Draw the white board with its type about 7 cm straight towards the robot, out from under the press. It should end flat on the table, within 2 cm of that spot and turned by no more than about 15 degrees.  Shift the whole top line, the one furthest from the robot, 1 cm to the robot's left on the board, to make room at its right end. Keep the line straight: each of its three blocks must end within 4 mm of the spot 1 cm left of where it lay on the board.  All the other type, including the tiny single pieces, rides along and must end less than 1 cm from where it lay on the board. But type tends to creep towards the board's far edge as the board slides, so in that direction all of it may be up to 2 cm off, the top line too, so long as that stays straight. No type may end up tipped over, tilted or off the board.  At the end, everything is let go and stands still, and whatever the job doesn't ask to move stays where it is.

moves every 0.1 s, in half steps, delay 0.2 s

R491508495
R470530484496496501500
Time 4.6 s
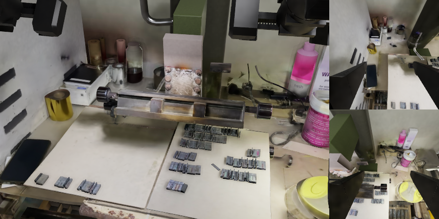C534 R551552386514563576598500482087 L437557406512567573598504480087

R445558469492490503500
R429580453490486503500
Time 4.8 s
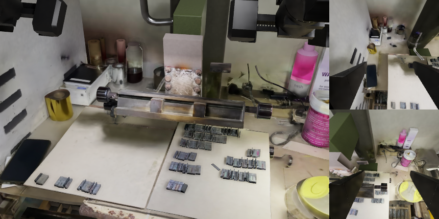C534 R548555384513564576598500483086 L437557406512567573598504480086

R424596442488486502500
R429602435488484500500
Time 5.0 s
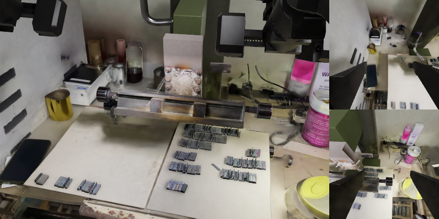C534 R541563380509567574599501488086 L437557406512567573598504480086

R441596437490486499500
R457578447492488499500
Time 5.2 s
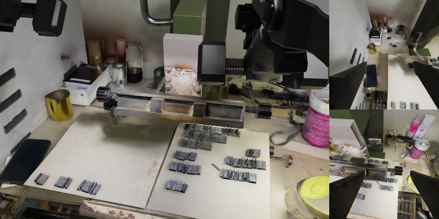C534 R534573373505570571600500493086 L437557406512567573598504480086

R475550467496494499500
R492520487
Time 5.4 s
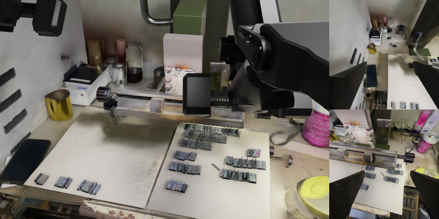C534 R529581368502572569600499498086 L437557406512567573598504480086

R500504498
hold
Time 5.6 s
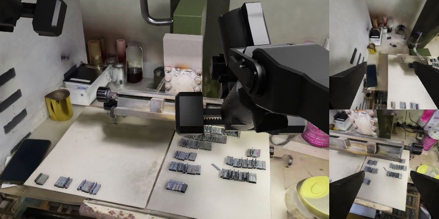C534 R528584366502572569600499498086 L437557406512567573598504480086

hold
hold
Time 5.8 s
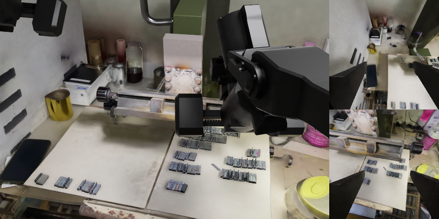C534 R528584366502572569600499498086 L437557406512567573598504480086

R497508504
R492530515498498500500
R487562526494496501500
R486590528492494501500
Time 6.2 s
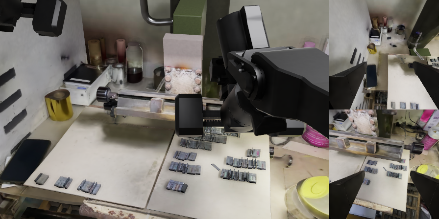C534 R527586367502572569600499498086 L437557406512567573598504480086

R485604524492494499500
R486606514492496499500
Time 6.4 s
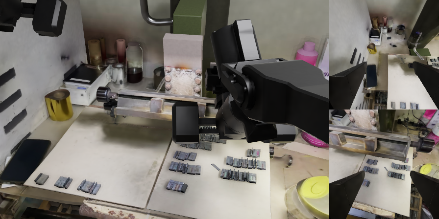C534 R526594370500574567600500500086 L437557406512567573598504480086

R488596504492496499500
R493578495494496501500
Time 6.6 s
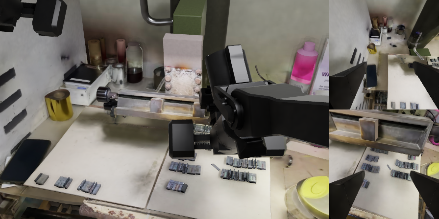C534 R524605372499576565600499502086 L437557406512567573598504480086

R497548494
R497520496
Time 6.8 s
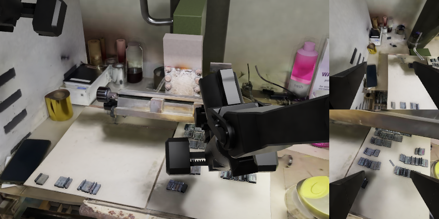C534 R524613371499577563600499503086 L437557406512567573598504480086

R498504500
hold
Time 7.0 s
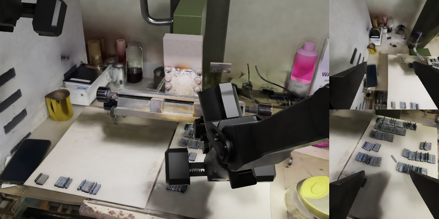C534 R523616371498578563600500503086 L437557406512567573598504480086

hold
hold
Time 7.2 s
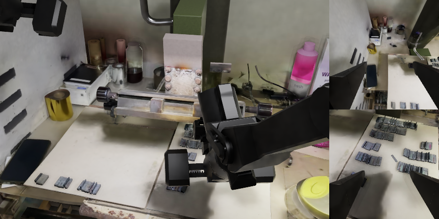C534 R523616371498578563600500504086 L437557406512567573598504480086

hold
R502504500500500498460
R502506500498500498460
R502510498498500500466
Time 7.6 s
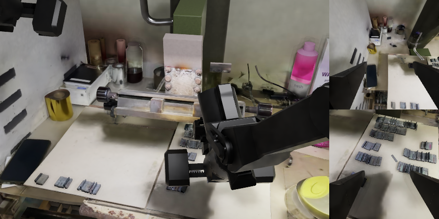C534 R523616371498578563600500503072 L437557406512567573598504480086

R502508498500500500488
R500508498500500500508
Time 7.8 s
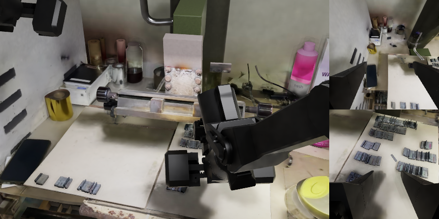C534 R524617371499578562600499503030 L437557406512567573598504480086

R500508500
R502510500
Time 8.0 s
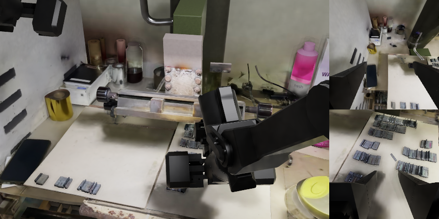C534 R524617371499578563600499503038 L437557406512567573598504480086

R502506498
R502508498
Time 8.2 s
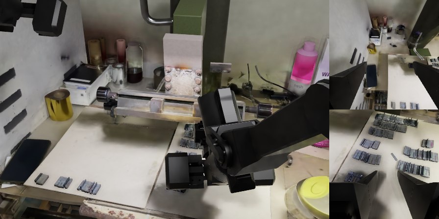C534 R524618371499578563600499503037 L437557406512567573598504480086

R500508498
R500510498
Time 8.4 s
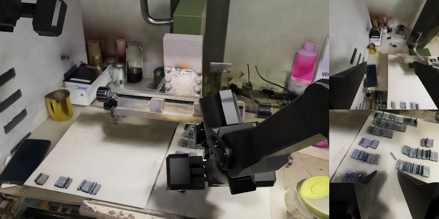C534 R524619371499578563600499503037 L437557406512567573598504480086

R500508498
R500506498
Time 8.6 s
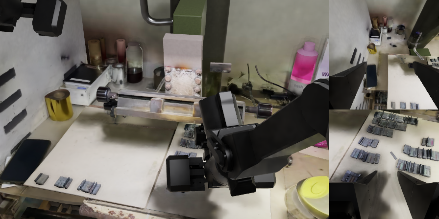C534 R524620371499578563600499503037 L437557406512567573598504480086

R500508498
R501510496
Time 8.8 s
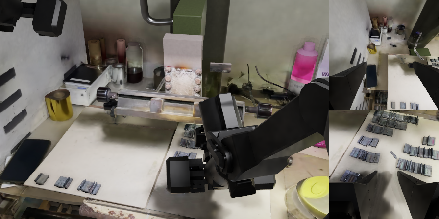C534 R524620371499578563600499503037 L437557406512567573598504480086

R501510496
R501510496
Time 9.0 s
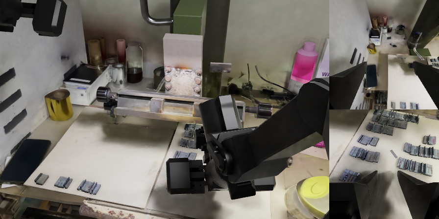C534 R524621370499578563600499503037 L437557406512567573598504480086

R500508498
R500500500
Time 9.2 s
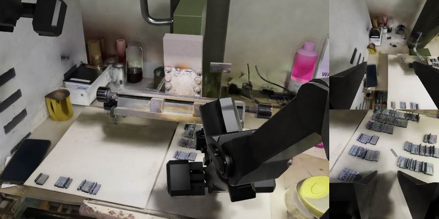C534 R524621370499578563600499503037 L437557406512567573598504480086

R500500500500500500500
hold
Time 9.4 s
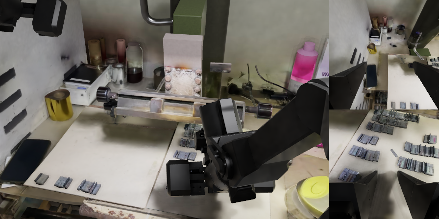C534 R524621371498577564600499503037 L437557406512567573598504480086

R501502496
R501502496
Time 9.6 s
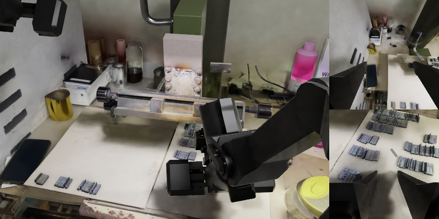C534 R524621371498577564600499503037 L437557406512567573598504480086

R500500498
hold
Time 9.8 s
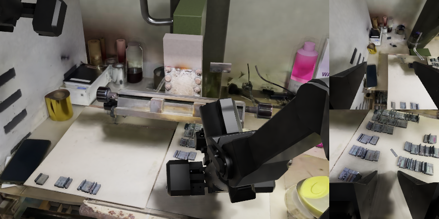C534 R524621370498577563600499503037 L437557406512567573598504480086

hold
R501506496
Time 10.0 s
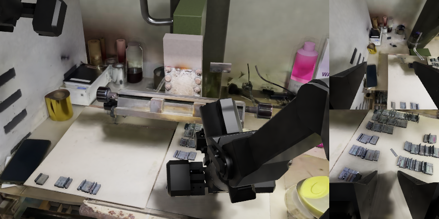C534 R524621370498577563600499503037 L437557406512567573598504480086

R503512494
R503516492
R502516488
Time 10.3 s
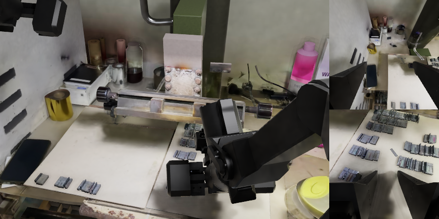C534 R524621370498576564600500503037 L437557406512567573598504480086

R501510480
R501504476
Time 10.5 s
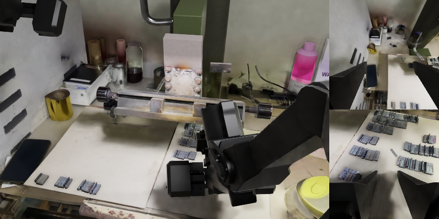C534 R524621371498575566600500503037 L437557406512567573598504480086

R501508474
R499510476
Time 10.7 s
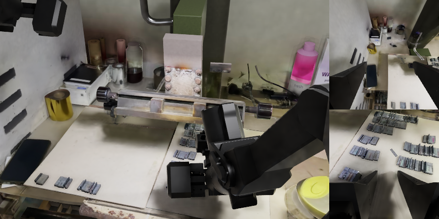C534 R524621369498575566600500503037 L437557406512567573598504480086

R499510478
R499510476
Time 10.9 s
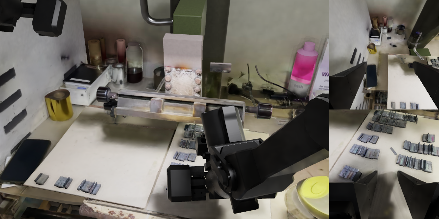C534 R524621368498575566600500503037 L437557406512567573598504480086

R499510476
R497510478
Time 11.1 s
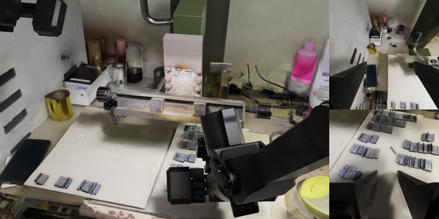C534 R524621366498575566600500503037 L437557406512567573598504480086

R499510478
R499510476
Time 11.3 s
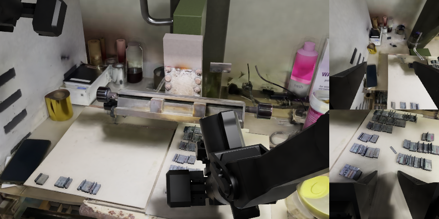C534 R524621365498575566600500503037 L437557406512567573598504480086

R499510474
R499512474
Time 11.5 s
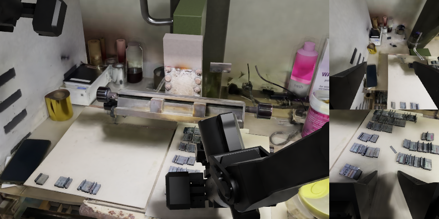C534 R524621363498575567600500503037 L437557406512567573598504480086

R501510476
R501510476
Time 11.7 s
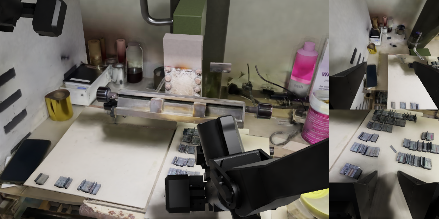C534 R523621362498575567600500503037 L437557406512567573598504480086

R499512478
R499512478
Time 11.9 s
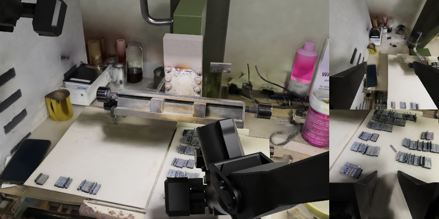C534 R523621360498575567600500503037 L437557406512567573598504480086

R499508478
R499508478
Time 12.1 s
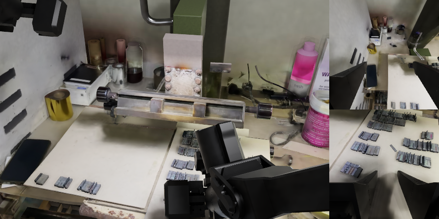C534 R523621359498574567600500503037 L437557406512567573598504480086

R499510478
R499508478
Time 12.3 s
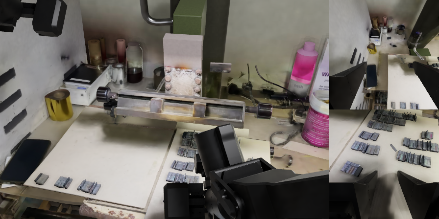C534 R523621357498574567600500503037 L437557406512567573598504480086

R499510476
R499508478
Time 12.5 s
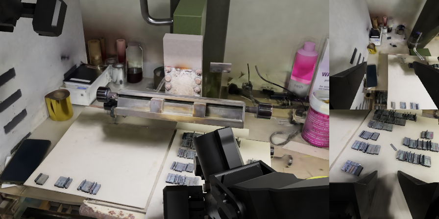C534 R522621356498574567600500503037 L437557406512567573598504480086

R499510478
R499508478
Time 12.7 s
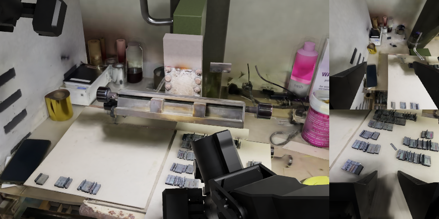C534 R522621355498574567600500503037 L437557406512567573598504480086

R501510476
R501510476
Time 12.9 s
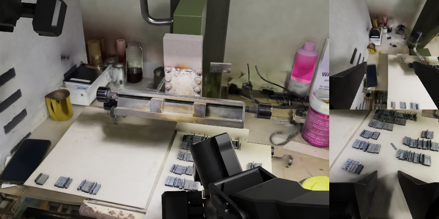C534 R522621353498574567600500503037 L437557406512567573598504480086

R501510478
R499510478
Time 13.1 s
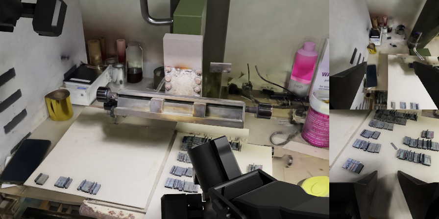C534 R522621352498574568600500503037 L437557406512567573598504480086

R499510478
R499510476
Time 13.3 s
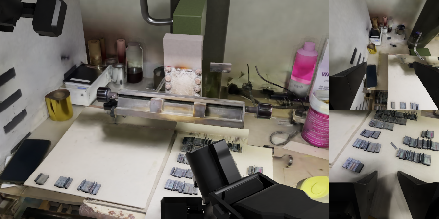C534 R521621350498574568600500503037 L437557406512567573598504480086

R500500488
R500490500
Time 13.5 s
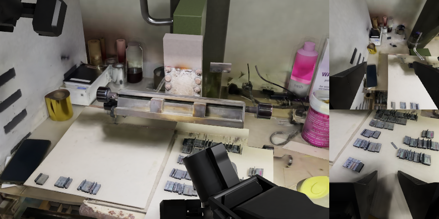C534 R521621349498574568600500503037 L437557406512567573598504480086

R497470510
R496454515
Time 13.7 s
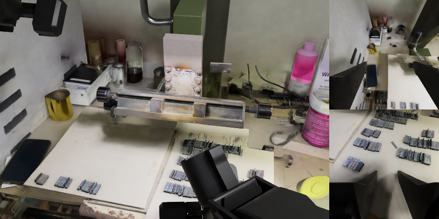C534 R521621348498576565600500503038 L437557406512567573598504480086

R498464512
R499488506
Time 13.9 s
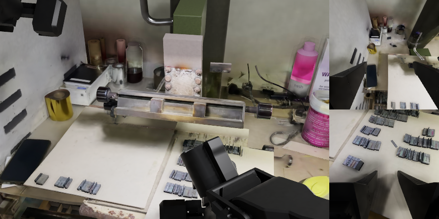C534 R521618349499577563600499503038 L437557406512567573598504480086

R500502502
R499504504
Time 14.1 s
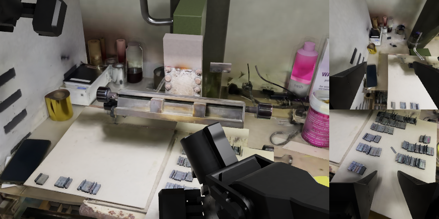C534 R521617349499577563600499503038 L437557406512567573598504480086

R500500500
R500500500
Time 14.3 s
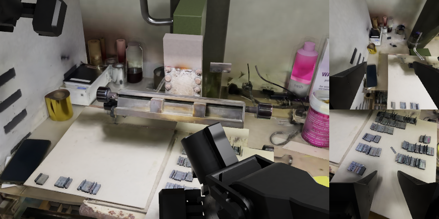C534 R521617349498577563600499503038 L437557406512567573598504480086

hold
hold
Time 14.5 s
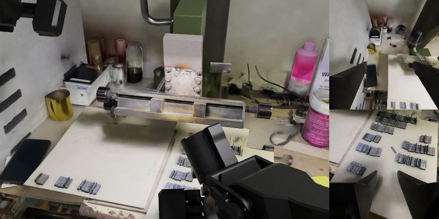C534 R521617349499578563600499503038 L437557406512567573598504480086

hold
hold
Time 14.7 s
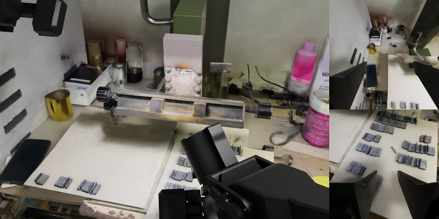C534 R521617349498577563600499503038 L437557406512567573598504480086

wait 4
R519478510496504501508
R537458521494506501508
R555438531490506501513
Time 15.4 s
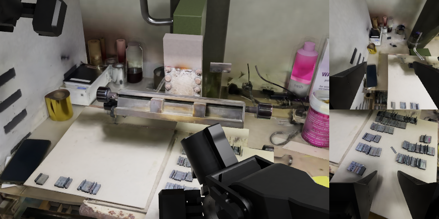C534 R522616350500578563600499502042 L437557406512567573598504480086

R561430534490508499509
R565424536490510499515
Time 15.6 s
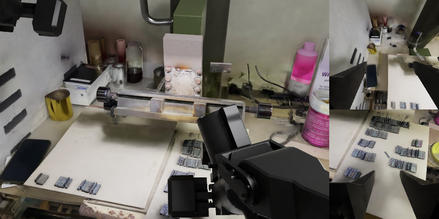C534 R527610353501580560600500499050 L437557406512567573598504480086

R563426536488508500508
R568426537488508500514
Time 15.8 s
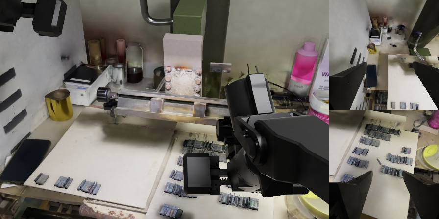C534 R534602357503582557600499496060 L437557406512567573598504480086

R564428540488508502508
R563434552486508502509
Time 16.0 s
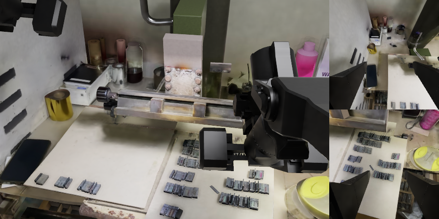C534 R540595360504585553600499494068 L437557406512567573598504480086

R563440562484508502500
R561444567484508502505
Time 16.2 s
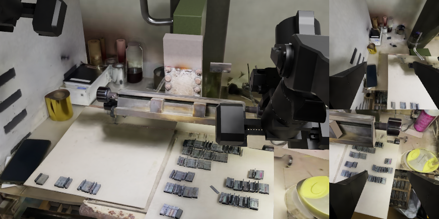C534 R547588365505587549599500490075 L437557406512567573598504480086

R559446567484508502500
R559446567482506502506
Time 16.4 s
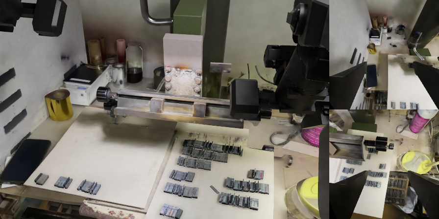C534 R553583372506590544599500487078 L437557406512567573598504480086

R559446567482506502500
R559446565484506500505
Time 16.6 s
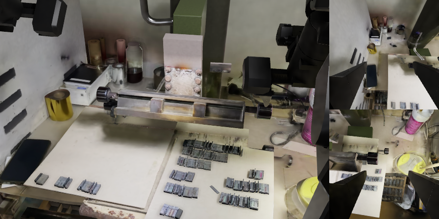C534 R559578379506592538599500485081 L437557406512567573598504480086

R559448565484508502500
R535468538490504501500
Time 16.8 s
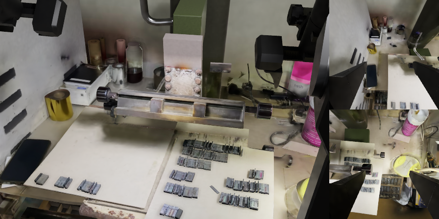C534 R565572385505595532599500483084 L437557406512567573598504480086

R511490511
hold
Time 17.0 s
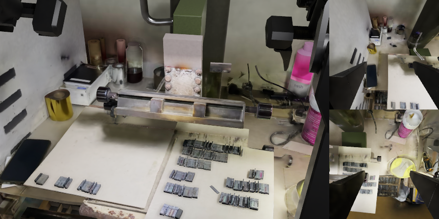C534 R570568390506596528598500480085 L437557406512567573598504480086

hold
hold
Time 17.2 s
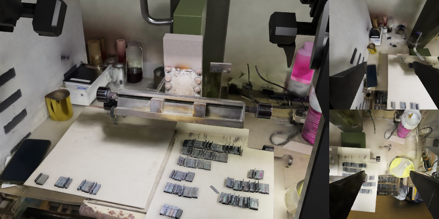C534 R569569390506596528598500481085 L437557406512567573598504480086

hold
R499512504496500501500
R494548517486502504500
R488594528473502508500
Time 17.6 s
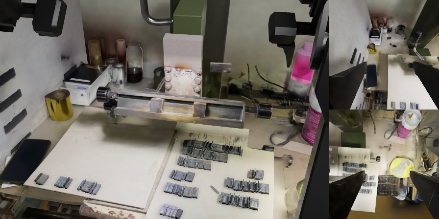C534 R569569390505596527598500481085 L437557406512567573598504480086

R478634531461500511500
R471654526453500510500
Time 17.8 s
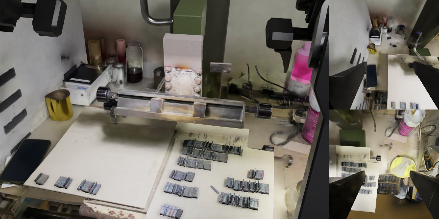C534 R568578393503598519598501481085 L437557406512567573598504480086

R466656515453500508500
R464644505456500506500
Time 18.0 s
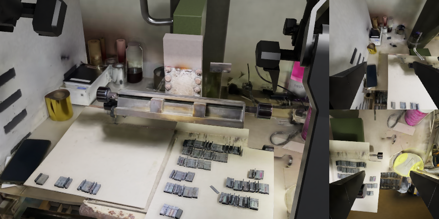C534 R565594395499600503598502481085 L437557406512567573598504480086

R469618496464498503500
R481574492478498501500
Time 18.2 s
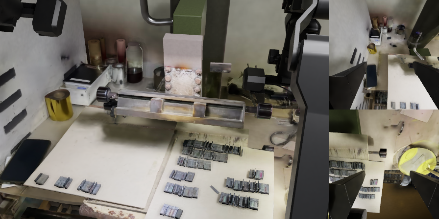C534 R561609396497599487598501481085 L437557406512567573598504480086

R493530495492500501500
R500504500
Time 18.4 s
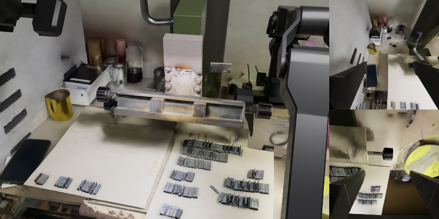C534 R559618395497597478598499482085 L437557406512567573598504480086

hold
hold
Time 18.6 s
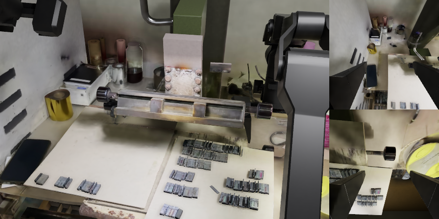C534 R559618394497597477598499482085 L437557406512567573598504480086

hold
hold
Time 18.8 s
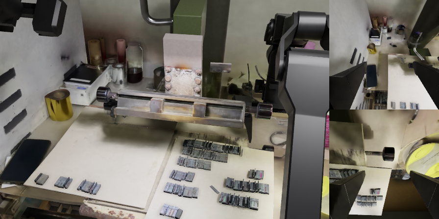C534 R559618395497597477598499482085 L437557406512567573598504480086

R498502498
R497504494
R495506493498500500500
R495504493
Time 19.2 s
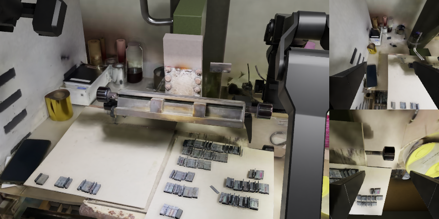C534 R559618394497597477598499482085 L437557406512567573598504480086

R497504492498500498500
R497504492
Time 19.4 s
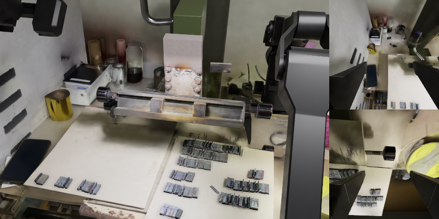C534 R559619394497597477598499482085 L437557406512567573598504480086

R497506492
R497504492498500500500
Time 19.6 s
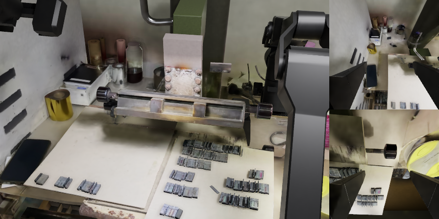C534 R558619393497597476598499482085 L437557406512567573598504480086

R495504493
R495506493
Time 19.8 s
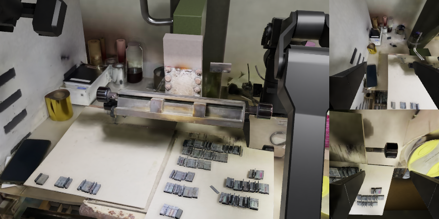C534 R558620392497597476598499482085 L437557406512567573598504480086

R495506491
R497504492498500500500
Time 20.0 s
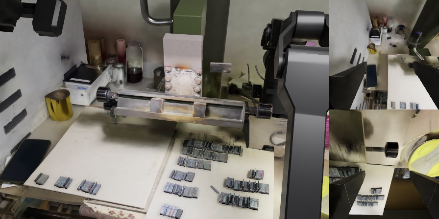C534 R557620391497597475598499482085 L437557406512567573598504480086

R497504492
R497506492
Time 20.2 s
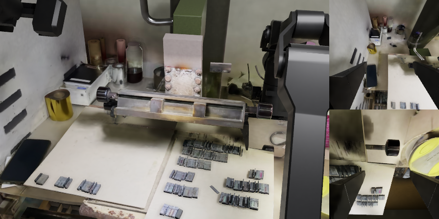C534 R557620391497597476598499482085 L437557406512567573598504480086

R495506493
R495504493498500500500
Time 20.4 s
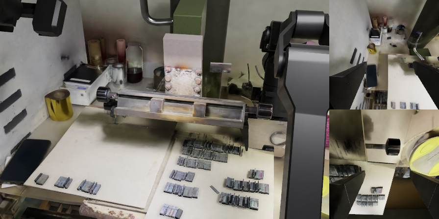C534 R557621389496597474598499482085 L437557406512567573598504480086

R497506496
R500510498
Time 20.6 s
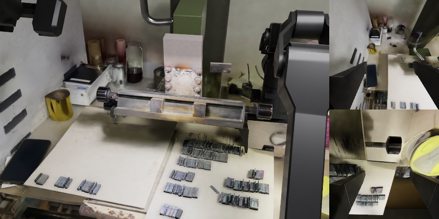C534 R556621389497597475598499482085 L437557406512567573598504480086

R500510500
R500510498
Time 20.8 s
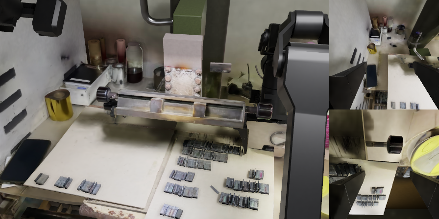C534 R556622389496597474598499482085 L437557406512567573598504480086

R500510498
R500500500
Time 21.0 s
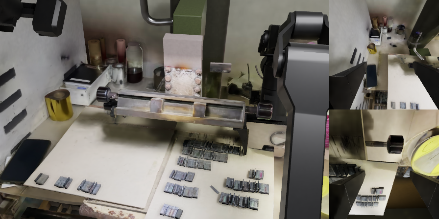C534 R556622389496597474598499482085 L437557406512567573598504480086

R500500500
hold
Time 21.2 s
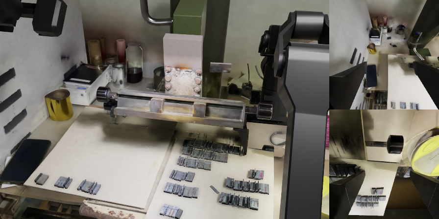C534 R556622389496597474598499482085 L437557406512567573598504480086

hold
R500498500
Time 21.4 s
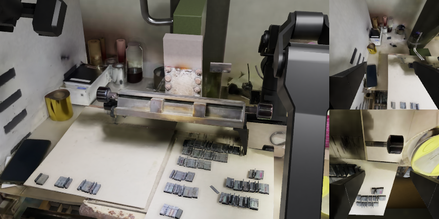C534 R556622389496596474598499482085 L437557406512567573598504480086

R500494500
hold
hold
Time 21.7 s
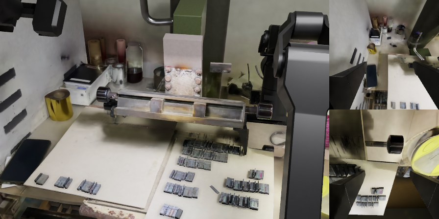C534 R556622389496597474598499482085 L437557406512567573598504480086

hold
hold
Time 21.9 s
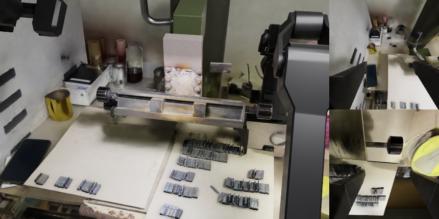C534 R556622389496597474598499482085 L437557406512567573598504480086

R496500501
R492500503
R492500503
R494500503
R494502501
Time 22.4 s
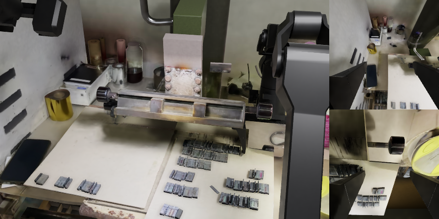C534 R555622390497597474598499482085 L437557406512567573598504480086

R492500501
R492500501
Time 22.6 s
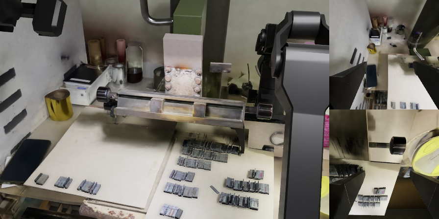C534 R555622390497597474598498482085 L437557406512567573598504480086

R492500503
R490500503
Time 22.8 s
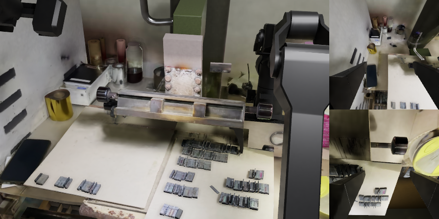C534 R554622390497597474598498482085 L437557406512567573598504480086

R494500503
hold
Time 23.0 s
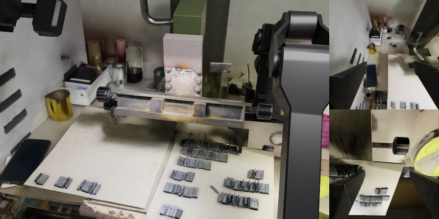C534 R553622390497597474598498482085 L437557406512567573598504480086

hold
hold
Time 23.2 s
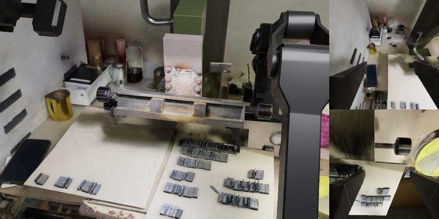C534 R553622390497597474598498482085 L437557406512567573598504480086

R513488504504500499500
R523474509506500499500
R538454511510500499500
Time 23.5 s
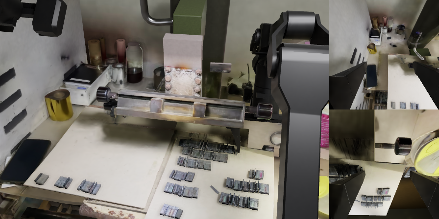C534 R553621391497597475598498482085 L437557406512567573598504480086

R544442512512500498500
R543440508514500498500
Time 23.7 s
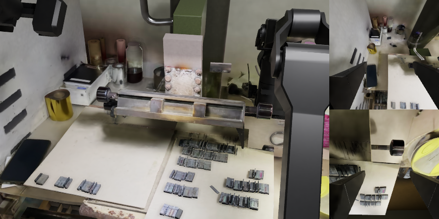C534 R556617392497597478598499481085 L437557406512567573598504480086

R541440505514500498500
R535448503512500498500
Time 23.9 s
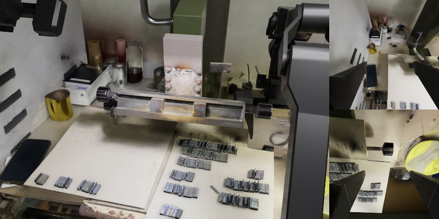C534 R561611393497598482598499481085 L437557406512567573598504480086

R531452506512500498500
R518474502506500499500
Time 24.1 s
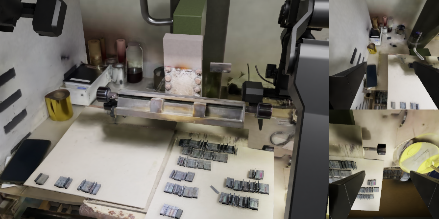C534 R565606394498599487598499481085 L437557406512567573598504480086

R506490499
hold
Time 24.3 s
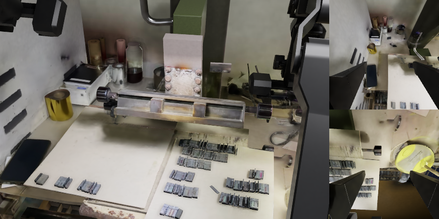C534 R568602394498599489598499480085 L437557406512567573598504480086

hold
hold
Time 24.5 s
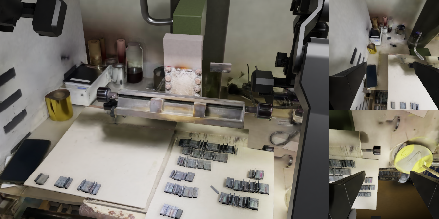C534 R567602394498599489598499481085 L437557406512567573598504480086

hold
hold
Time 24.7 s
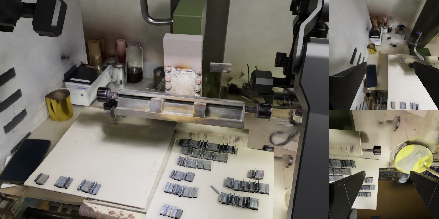C534 R567602394498599489598499481085 L437557406512567573598504480086

hold
hold
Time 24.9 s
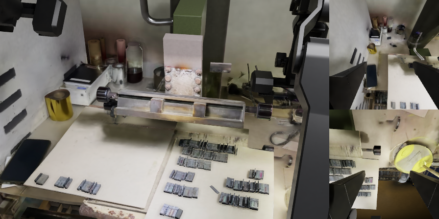C534 R567602394498599489598499481085 L437557406512567573598504480086

hold
hold
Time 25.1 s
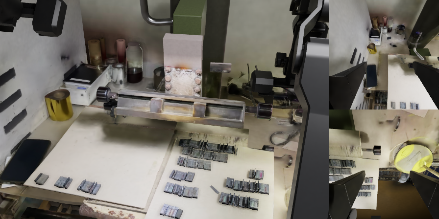C534 R567602394498599489598499481085 L437557406512567573598504480086

hold
hold
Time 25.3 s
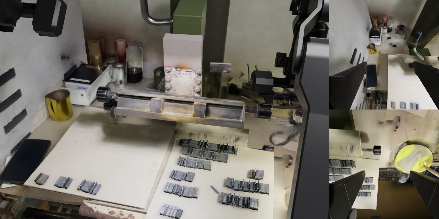C534 R567602394498599489598499481085 L437557406512567573598504480086

hold
hold
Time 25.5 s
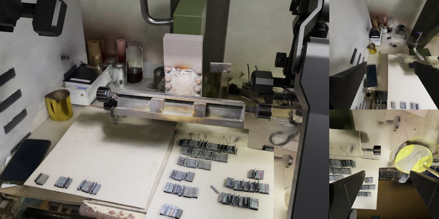C534 R567602394498599489598499481085 L437557406512567573598504480086

hold
hold
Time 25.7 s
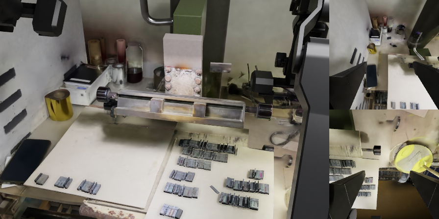C534 R567602394498599489598499481085 L437557406512567573598504480086

done
